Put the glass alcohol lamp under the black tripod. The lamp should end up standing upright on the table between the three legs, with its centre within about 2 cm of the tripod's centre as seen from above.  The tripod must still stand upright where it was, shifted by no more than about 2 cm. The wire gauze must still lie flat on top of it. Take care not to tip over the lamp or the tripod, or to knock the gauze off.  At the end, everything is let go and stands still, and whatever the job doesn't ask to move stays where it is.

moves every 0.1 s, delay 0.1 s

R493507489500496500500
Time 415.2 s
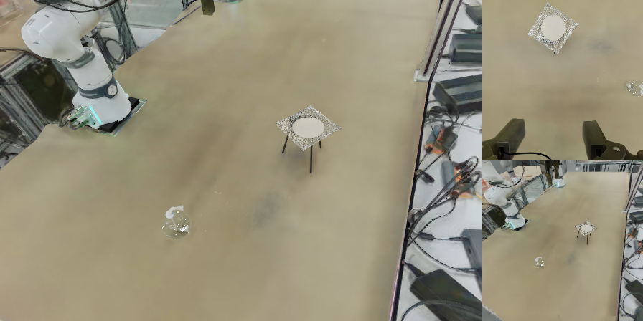C549 R477571422499600501459500409064e369512472

R486514477500491500500
R485516474500490500500
R481519468500489499500
R480521466499488499500
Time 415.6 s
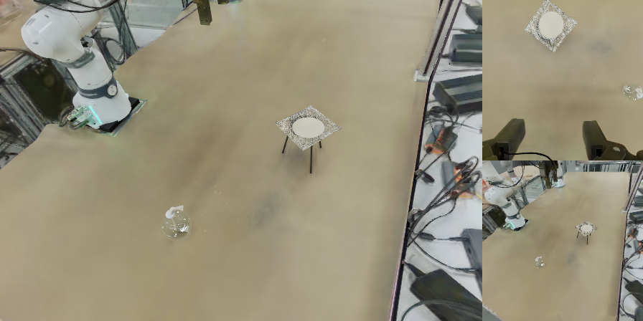C549 R474574417499600501466501406064e369512471

R478523464499486499500
R482516474499490499500
R481517474499489499500
R480518473498488499500
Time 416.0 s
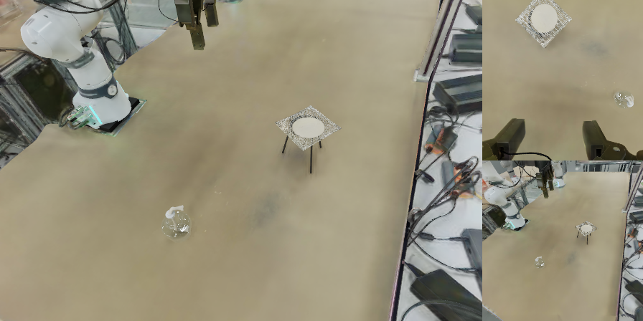C549 R469581407499600502477502403064e368512470

R478522469498486499500
R481517475498489499500
R480519474498489500500
R480520473498488500500
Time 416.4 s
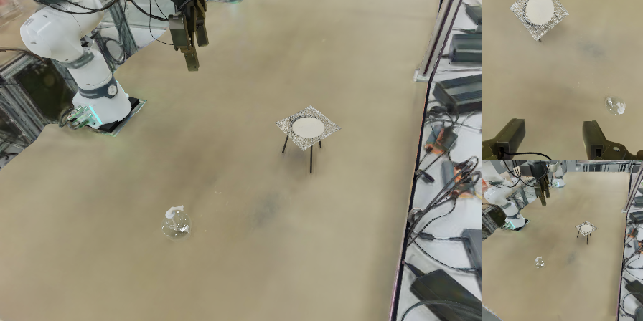C549 R464587400499600502489502401064e367512469

R478524469498486500500
R483519475498489500500
R483522473498489500500
R483525472498487500500
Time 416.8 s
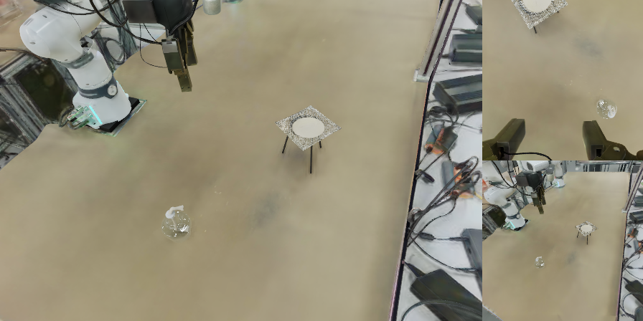C549 R459593392500600502500502400064e367512468

R481529467498485500500
R484523474499489500500
R484524474499489500500
R485525473499488500500
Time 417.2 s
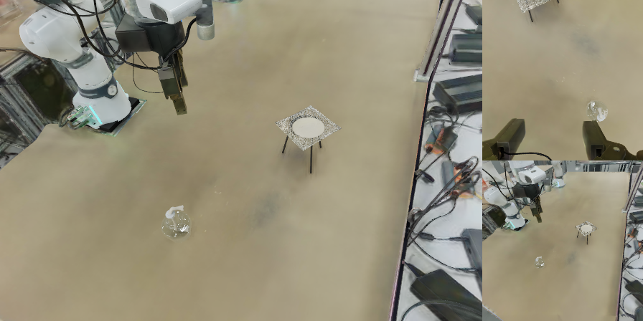C549 R454601385500600501513501401064e368513466

R484530471499486500500
R488523477499489500500
R488526477499489499500
R488528476500488499500
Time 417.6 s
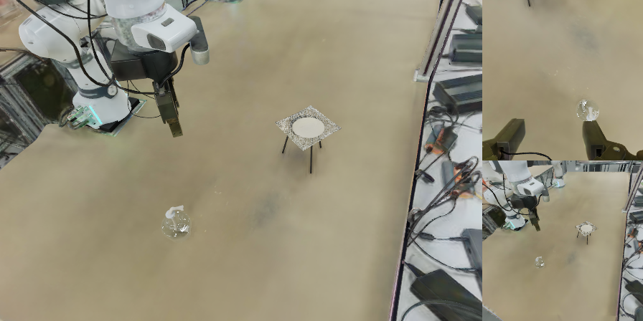C549 R450609377499600501524501403064e370513463

R485532474500486499500
R489525480500490499500
R490527480501489498500
R491529480501488498500
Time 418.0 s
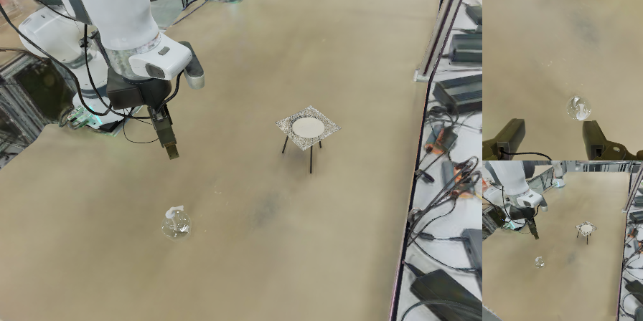C549 R446617370498600500536500407064e373515460

R490533477501486497500
R492526482501490498500
R492529481501490498500
R493528482501489498500
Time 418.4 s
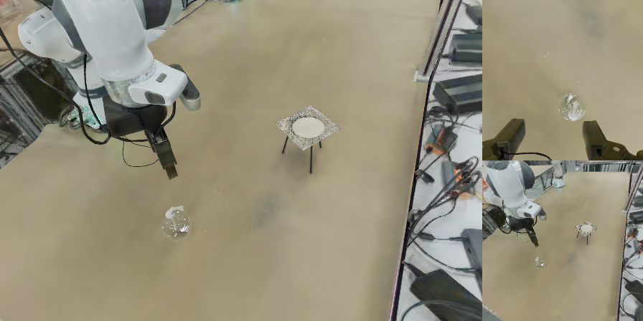C549 R442626364498600500547501412064e377516457

R493529482501489497500
R493527483501490498500
R495518488500494498500
R497515490500495498500
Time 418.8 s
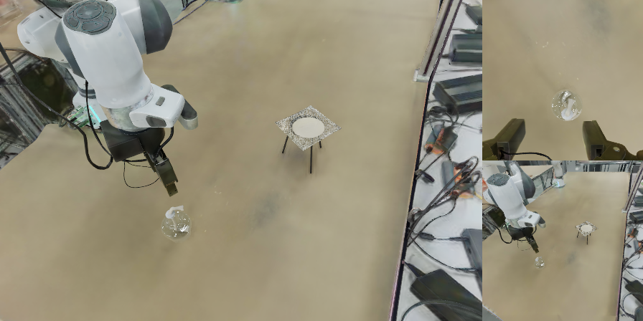C549 R439634359498600500557501418064e380518453

R499511492500495497500
R499511493501495497500
R498510493501496497500
R498510493501496498500
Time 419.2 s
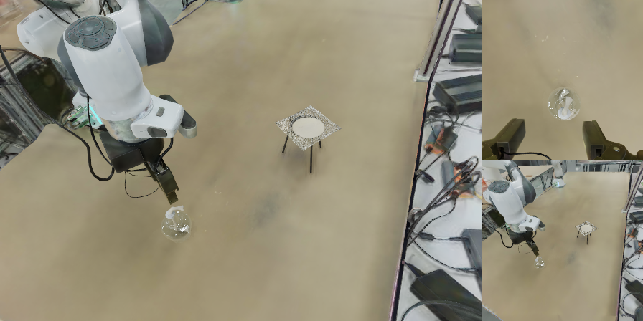C549 R438638357498600500561501421064e382520451

R499509493500497498500
R500509494500497498500
R501509494500497497500
R501507495501498497500
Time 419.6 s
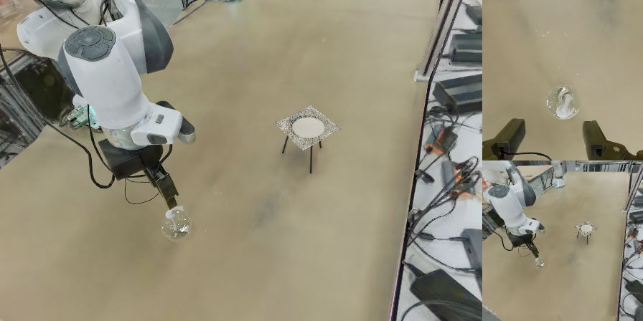C549 R437641356498600500563501423064e383520450

R501504496501498497500
R501502497
R503500497
R504500498
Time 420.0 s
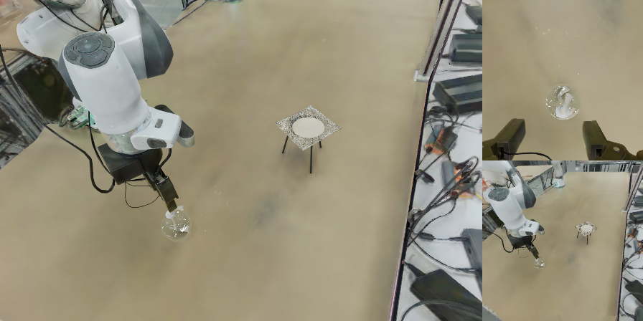C549 R436642355498600500565502424064e383521449

R504500498
R503500498
R502500498
hold
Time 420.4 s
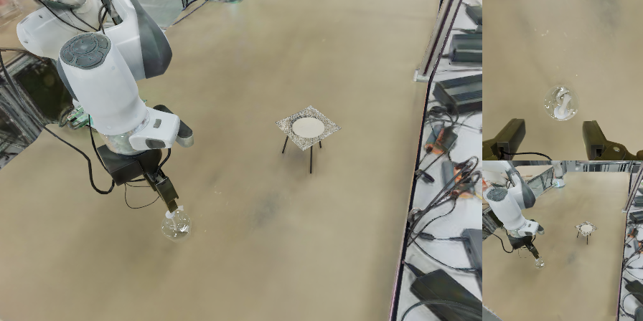C549 R437642355500600500565501424064e383521449

hold
hold
hold
hold
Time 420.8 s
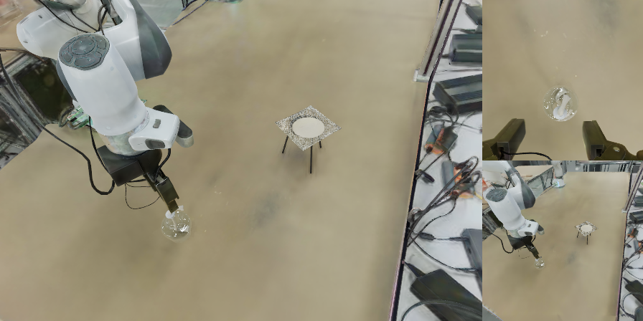C549 R437642355500600501565500424063e383521449

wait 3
R498511498
R497522496
R497531495500500501494
R497534496500500501494
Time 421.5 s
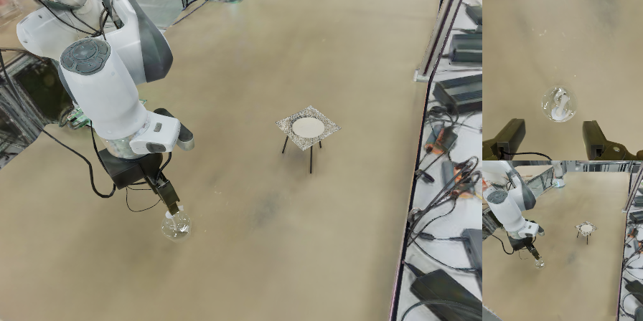C549 R437645354500600501565500424063e384522447

R498530499500500501494
R499520500
R500514501499500499492
R500510501499500499492
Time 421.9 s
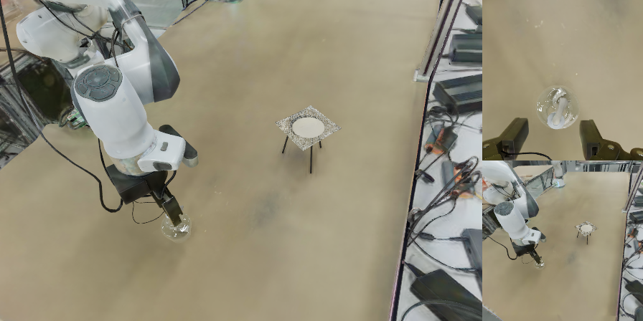C549 R437654353499600501565501424057e388525444

R499508502499500499492
R498509503
R498508504
R498509504
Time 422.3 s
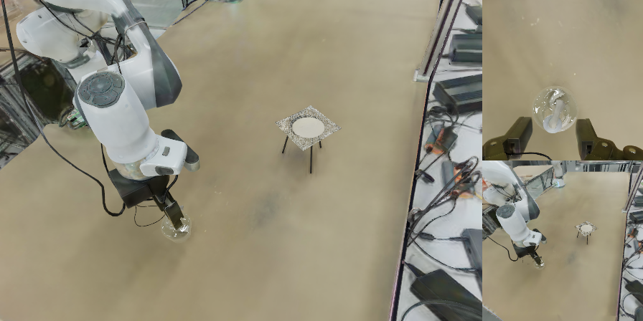C549 R437657352500600500564500423049e389526443

R498509504
R498508504
R498506504
R498503504
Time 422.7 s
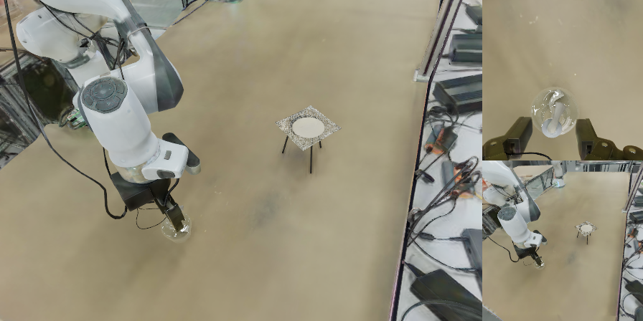C549 R437659352499600500564500423049e390527442

R499501504
R499500504
R499499504
R498499504
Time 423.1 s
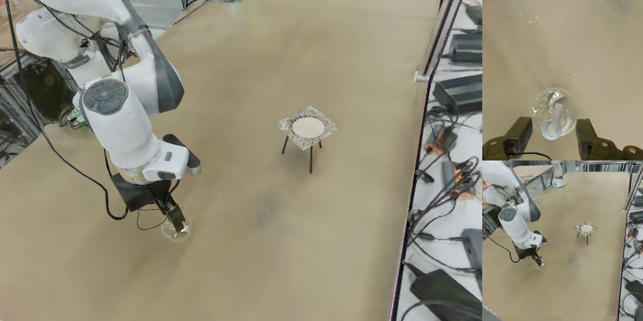C549 R437660352500600500564500423049e390527442

R499498504
R499497503
R500496503
R500496502
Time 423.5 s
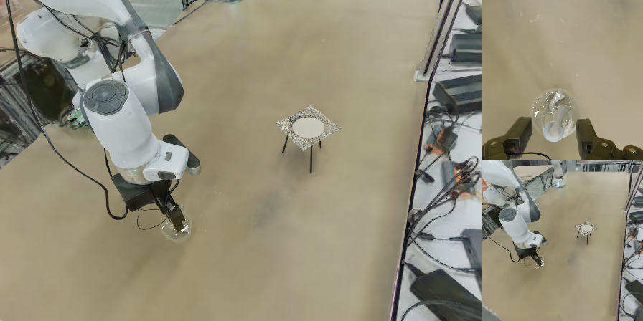C549 R437661353500600500564500424049e390527442

R500497502
hold
hold
hold
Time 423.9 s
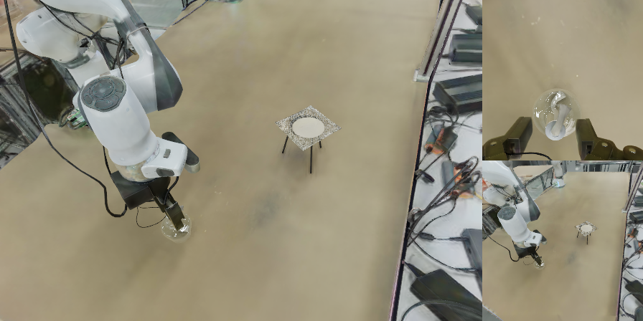C549 R437659353500600500564500424049e389526443

hold
hold
R500501499500500500460
R500501499500500500460
R500501499500500500460
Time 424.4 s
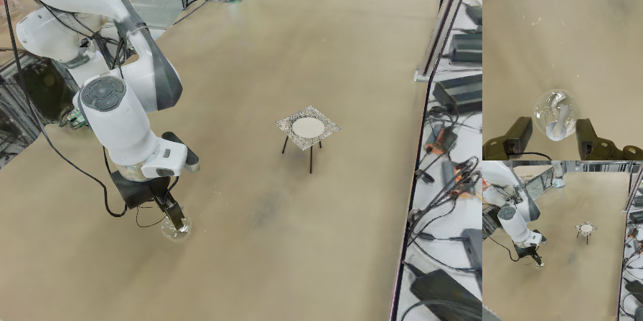C549 R437660354500600500564500424044e389526443

R500501499500500500462
R500501499500500500473
R500501499500500500475
R500501499500500500475
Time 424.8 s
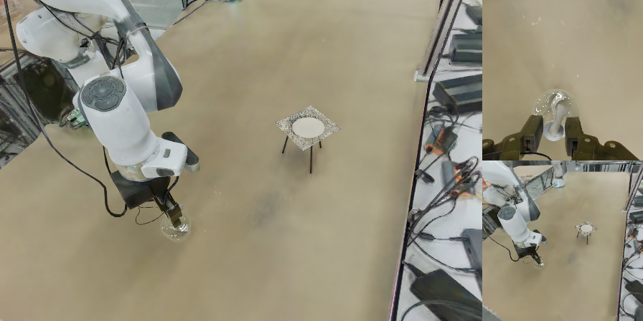C549 R437660354500600500565500424025e389526443

R500501499500500500475
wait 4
R506493503
R511486506
R524483514
R534480521
R533480521
R535482524
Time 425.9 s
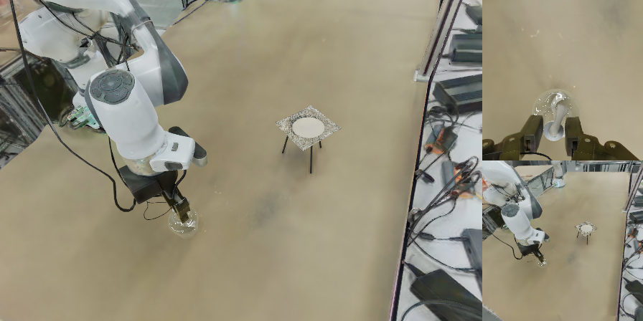C549 R443658357502600500565499424025e390526444

R535485524
R536487525500501503490
R527488519500501503490
R527489518499501503490
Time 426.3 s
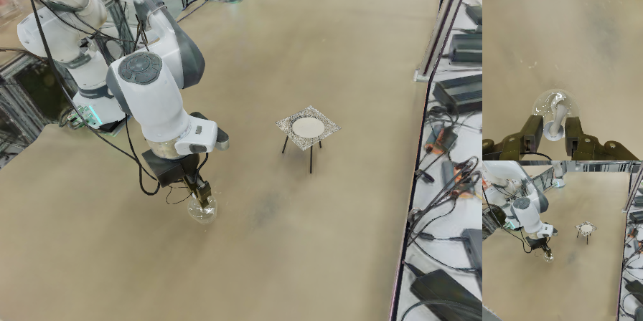C549 R454656364503600501566499425025e391525447

R529491518499501504490
R533492521499501504490
R528493516499501504490
R530495516498501504490
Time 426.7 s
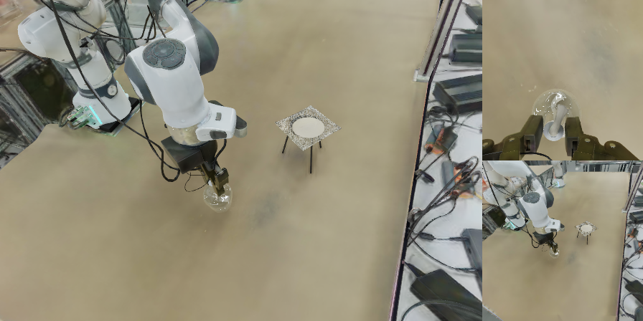C549 R464654371503600502566499425025e393525449

R531497515498501504490
R536499517498501504490
R529499513498501504490
R531500514498501505490
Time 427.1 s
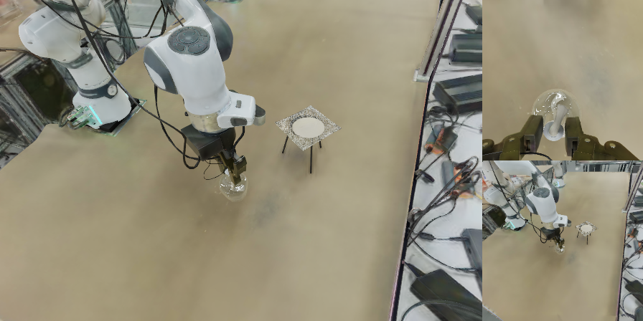C549 R474653378504600502566499425025e396526450

R532501514498501505490
R537501517498501505490
R530501512497501504490
R530503511497501504490
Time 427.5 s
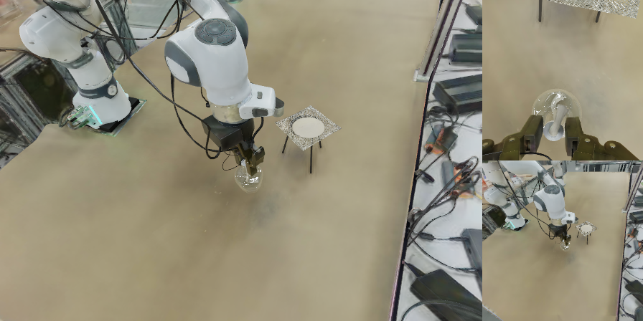C549 R483654385503600503566500425025e400528451

R527504510497501504490
R526503509497501504490
R521502507497501504490
R518503505497501504490
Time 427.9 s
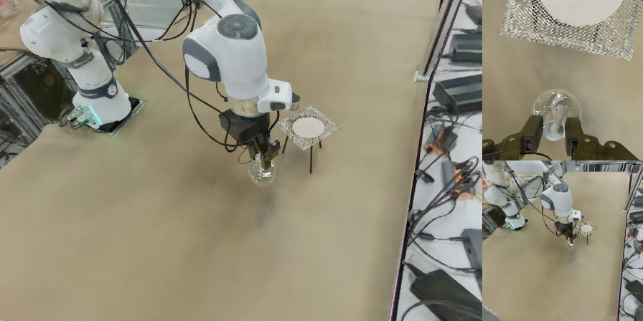C549 R492656390503600503566500425025e404531452

R514504503497501504490
R512505502497501504490
R510504501497501504490
R510503501497501504490
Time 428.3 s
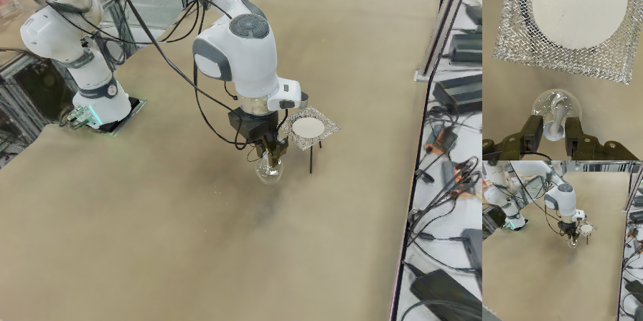C549 R496658392503600503566500425025e407533452

R508502500497501504490
R507503499497501504490
R505504498497501504490
R504505498497501504490
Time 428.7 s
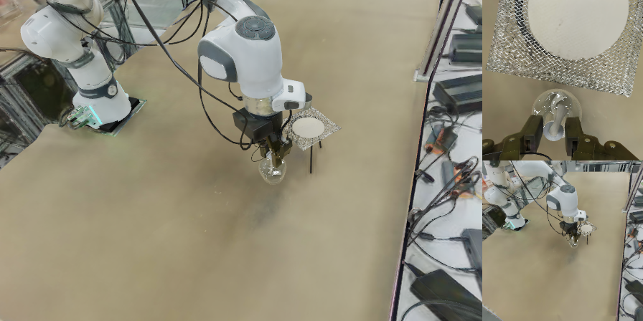C549 R498659393503600503567500425025e408534452

R503503497497501504490
R502502497497501504490
R501502497497501503490
R501502497497501503490
R501502497497501503490
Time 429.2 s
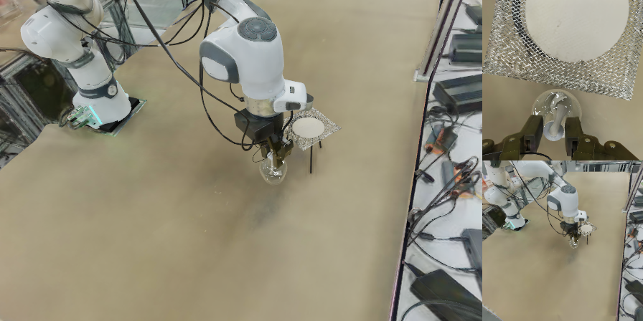C549 R498660393503600503567500425025e409535451

R501502497497501503490
R501501497498501502490
R500501496
R499501497
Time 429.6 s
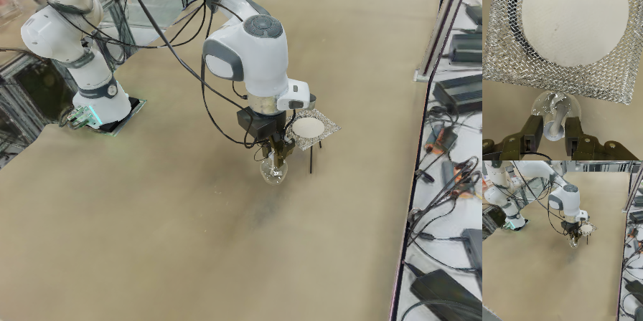C549 R499660393500600501566500425025e409535452

R499501497
R499501497
R499501498
R499501498
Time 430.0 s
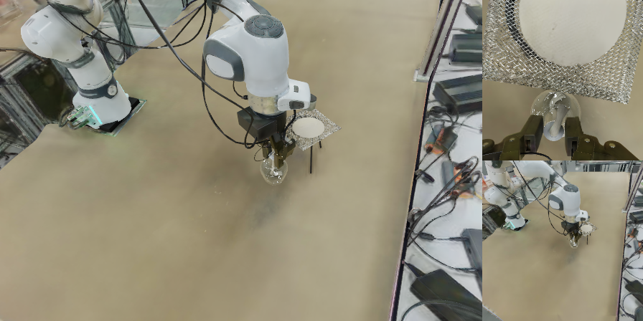C549 R499660393500600501566500425025e410535452

hold
hold
R500501502
R500501502
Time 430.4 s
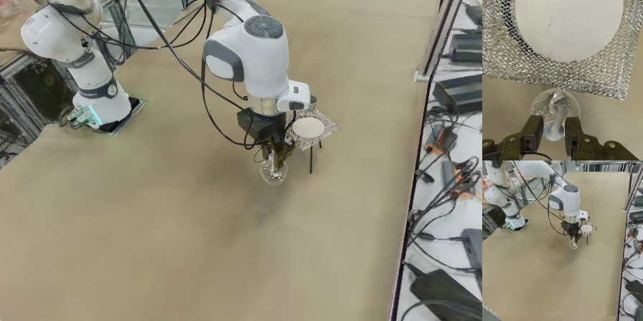C549 R499660392500600500566500424025e410536452

R500501502500500500514
R500501502500500500513
R500501502500500500513
R500501502500500500510
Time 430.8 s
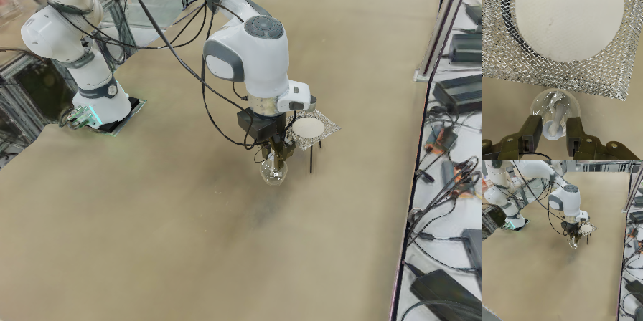C549 R499660392500600500566500425032e410536452

R501498501
R501495500
R501494500
R500494500
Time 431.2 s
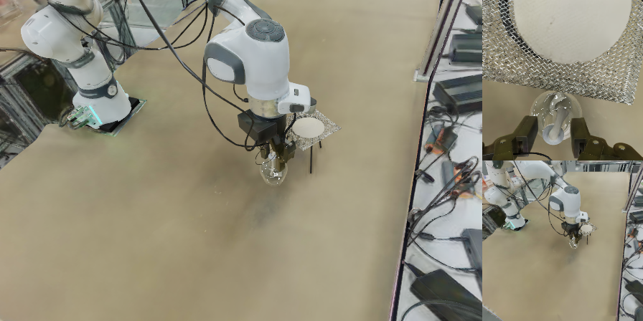C549 R499662393500600500566500425037e411536452

R499494501
R499495501
R498496501
R492499497504500497500
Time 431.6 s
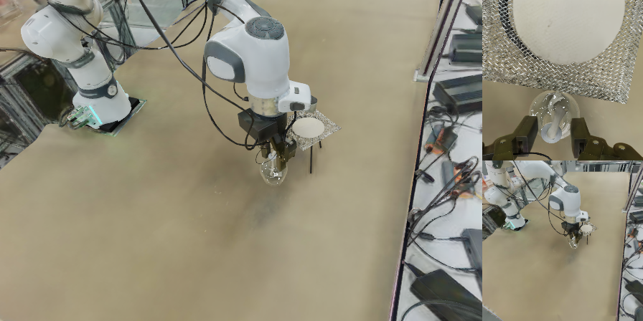C549 R499660392500600500566500425037e410536451

R486501493507500493500
R479504488512500487500
R475507484516499481500
R473511484517499478500
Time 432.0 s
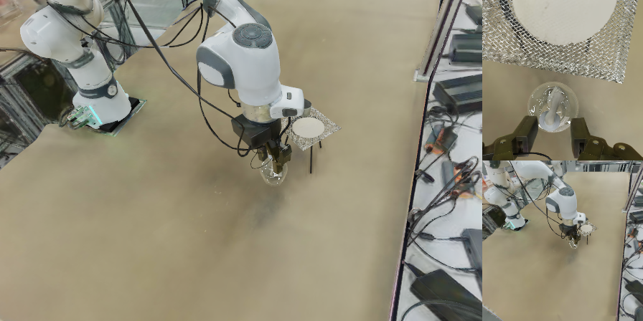C549 R496661389506600505565500424037e408535449

R474514484517499476500
R480520490516499476500
R487525494515499475500
R499528501514499477500
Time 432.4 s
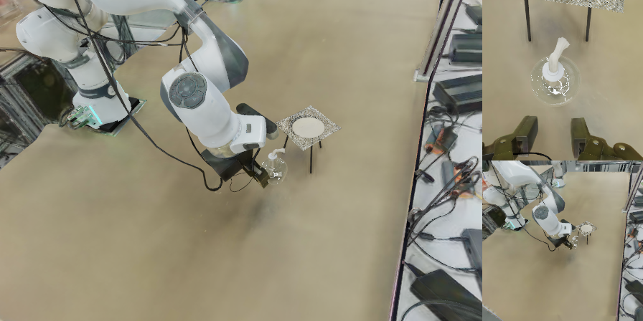C549 R487665383527594522565499424037e400535439

R508531505513499478500
R517526510511499483500
R522520512510499486500
R526509512508500490500
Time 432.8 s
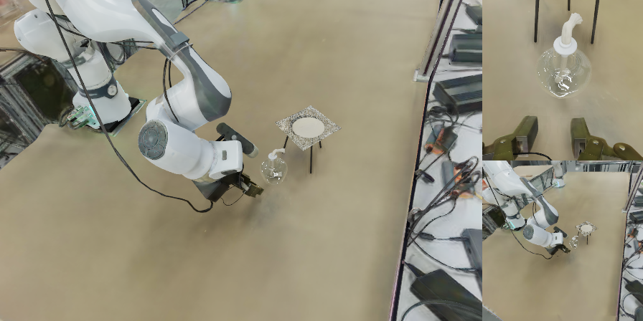C549 R485674384542585533566497425037e396539431

R528502511506500493500
R527498509504500494500
R525497509504501494500
R525499511504502495500
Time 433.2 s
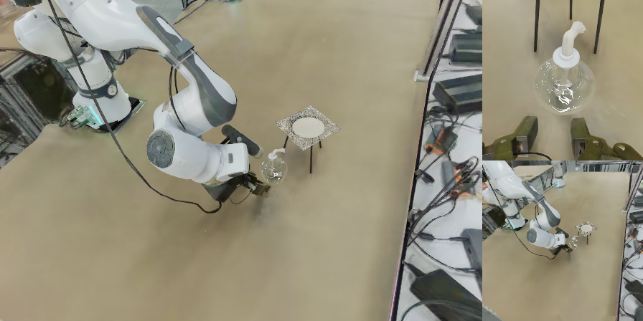C549 R490675388544582537567497426037e397541429

R525501512504502496500
R529502515504502496500
R532502517503502496500
R534503518503502496500
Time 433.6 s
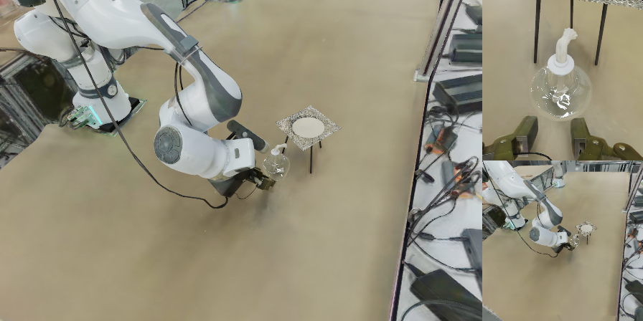C549 R494674392545581538567498426038e399542429

R535503518503503496500
R535504518503503496500
R535504517503503496500
R535504517503503496500
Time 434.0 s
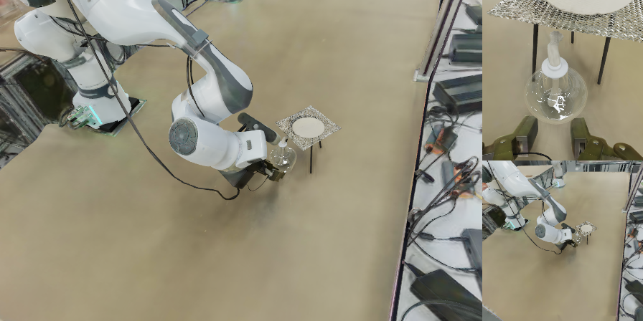C549 R501674398545580539568498426038e401542431

R533504515503503496500
R528503511503503496500
R525503509503503496500
R524503508503504496500
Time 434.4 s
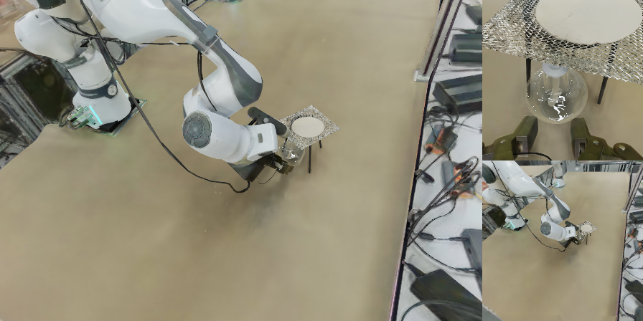C549 R506674403545579540568498427038e403543432

R523503507503504496500
R522503507502503497500
R520503506502503497500
R520503506502503497500
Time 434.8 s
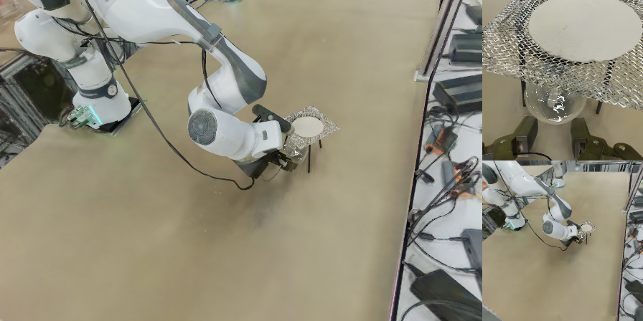C549 R509674405546579540568498426038e405544432

R519503506503503497500
R519503506503503496500
R517503504503503496500
R515504502502503497500
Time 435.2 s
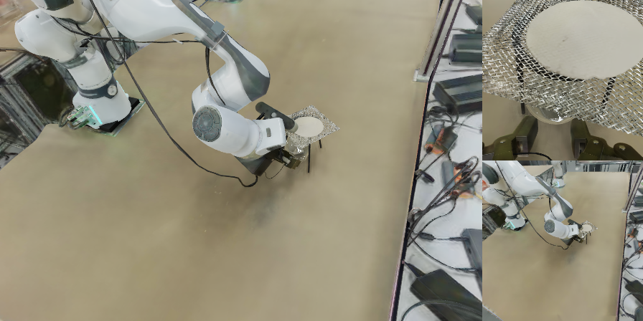C549 R511674407546579540568498426038e405544433

R514504500502503497500
R513503500502503497500
R513503500502503497500
R513503500502503497500
R512503499502503497500
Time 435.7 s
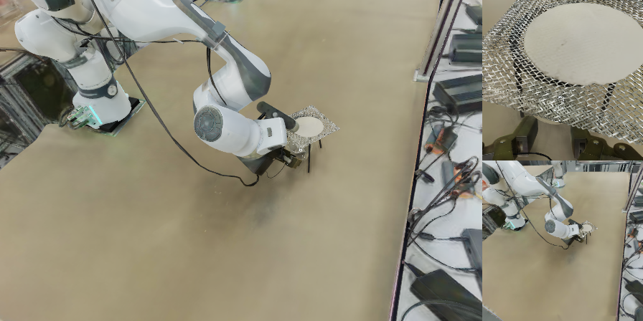C549 R513674408547578540567498426038e406545432

R508503499501502498500
R504501498
R501500498
R499498499
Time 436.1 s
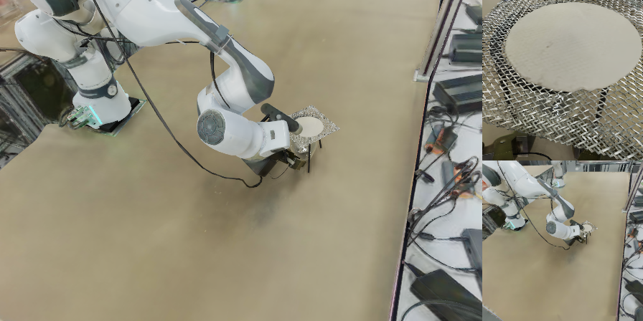C549 R515676408549577540565498424038e407547432

R498497499
R498498500
R498498500
R498498500
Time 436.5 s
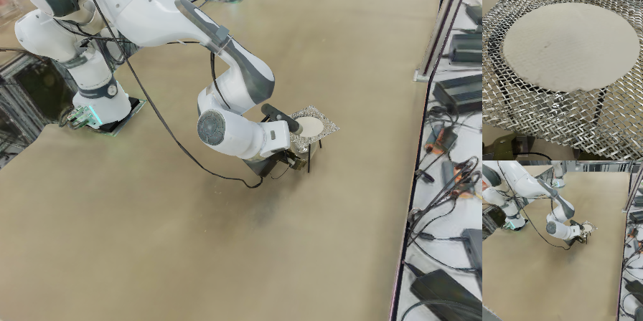C549 R516676408549577540565498424038e407547431

R498498500
R498498500
R498498501
R498498501
R498498501
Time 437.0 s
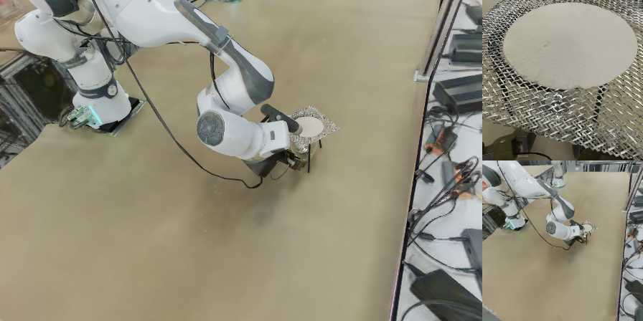C549 R516675407550577540565497424038e407547431

R498499501
R498499501
R498499502
R498499502
R498499502
R498500502
R498500502
R498501501
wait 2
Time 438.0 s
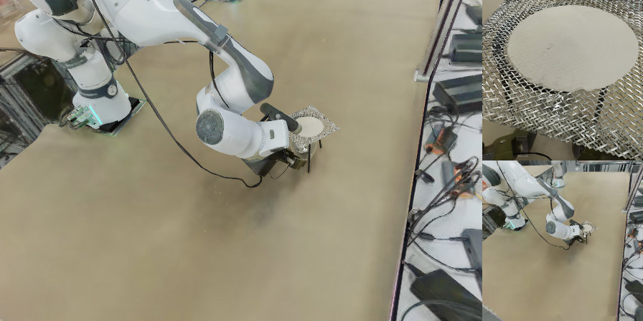C549 R515675408550577540565498424038e406546432

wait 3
R491494492
R481487484
R469473476500499500522
R460461470501499500522
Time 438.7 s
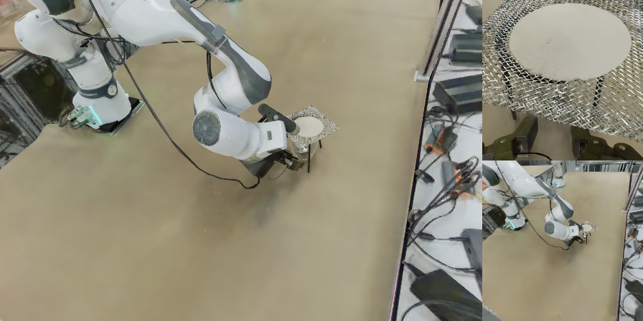C549 R513674405550577540565497424038e405545431

R458454471500499500525
R459451474500498501517
R470467486499498502508
R481483496499498503500
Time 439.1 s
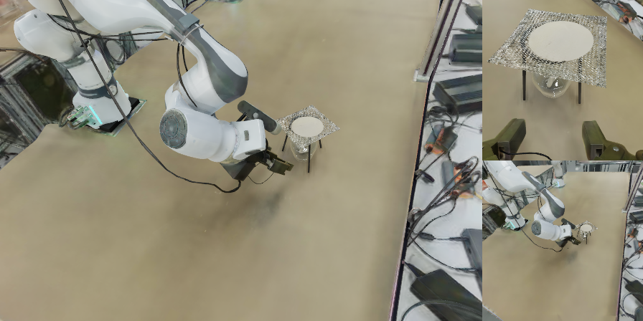C549 R503660395553575541564497423063e397538432

R490498502499498504500
R495506504499498504500
R497507503499498504500
R498506501499498503500
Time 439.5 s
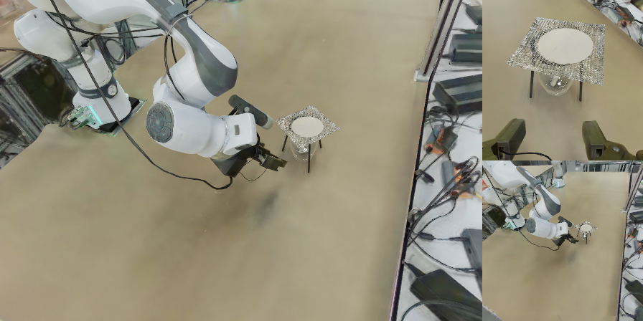C549 R500656395552575541564496424063e394535434

R500504500499499503500
R501503498
R501502497
R502501497
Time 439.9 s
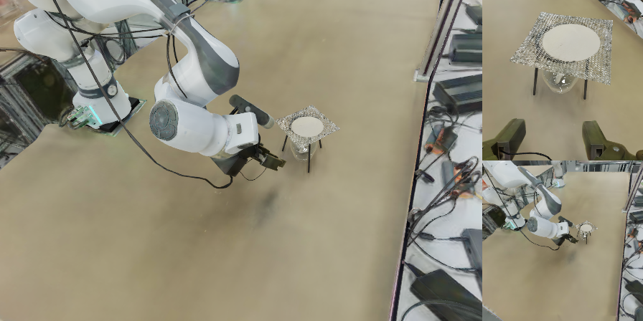C549 R499658396550577541566497425063e394535434

R502500496
R502500497
R502500498
R502501499
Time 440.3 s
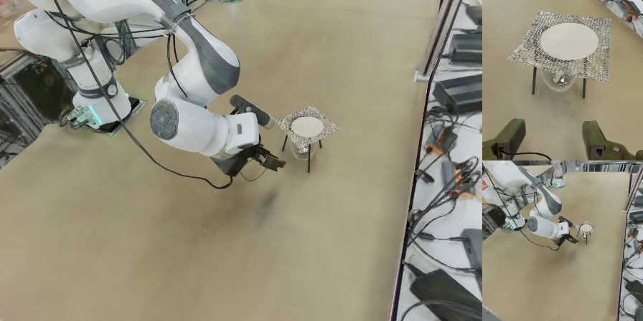C549 R499657395549577540565497424063e395535434

R502501500
R501502500
hold
hold
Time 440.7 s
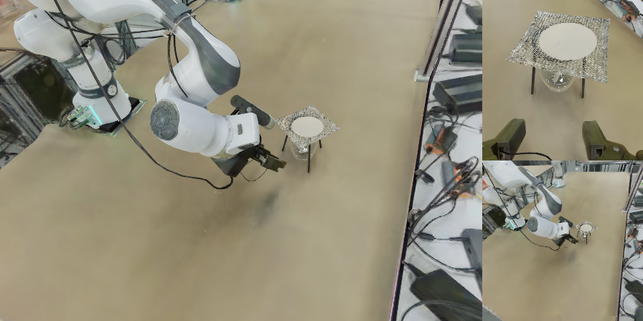C549 R500658395549577540565497424063e395535434

hold
hold
hold
hold
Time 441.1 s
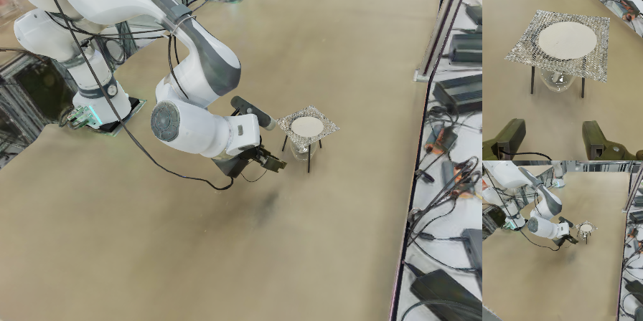C549 R500658395549577540565498424063e395535434

hold
hold
hold
hold
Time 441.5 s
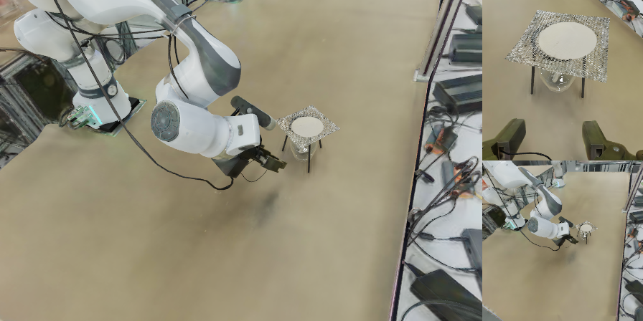C549 R500658395549577540565498424063e395535434

hold
hold
hold
hold
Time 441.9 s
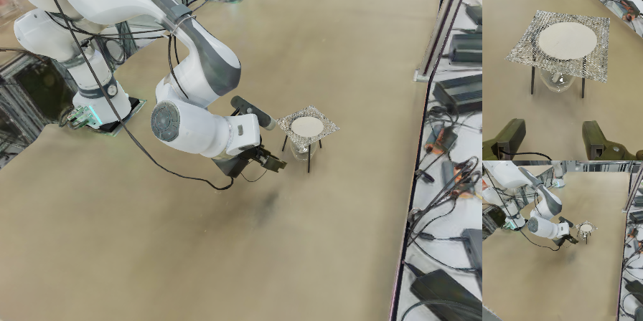C549 R500658395549577540565498424063e395535434

hold
hold
hold
hold
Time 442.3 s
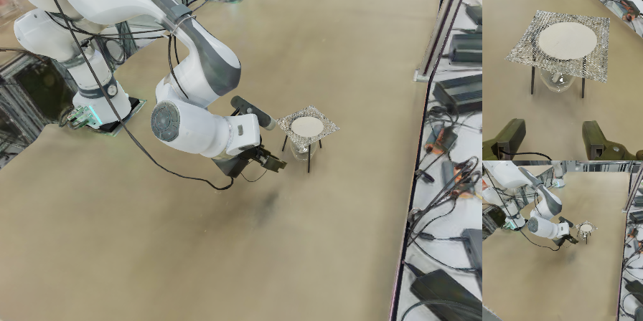C549 R500658395549577540565498424063e395535434

done
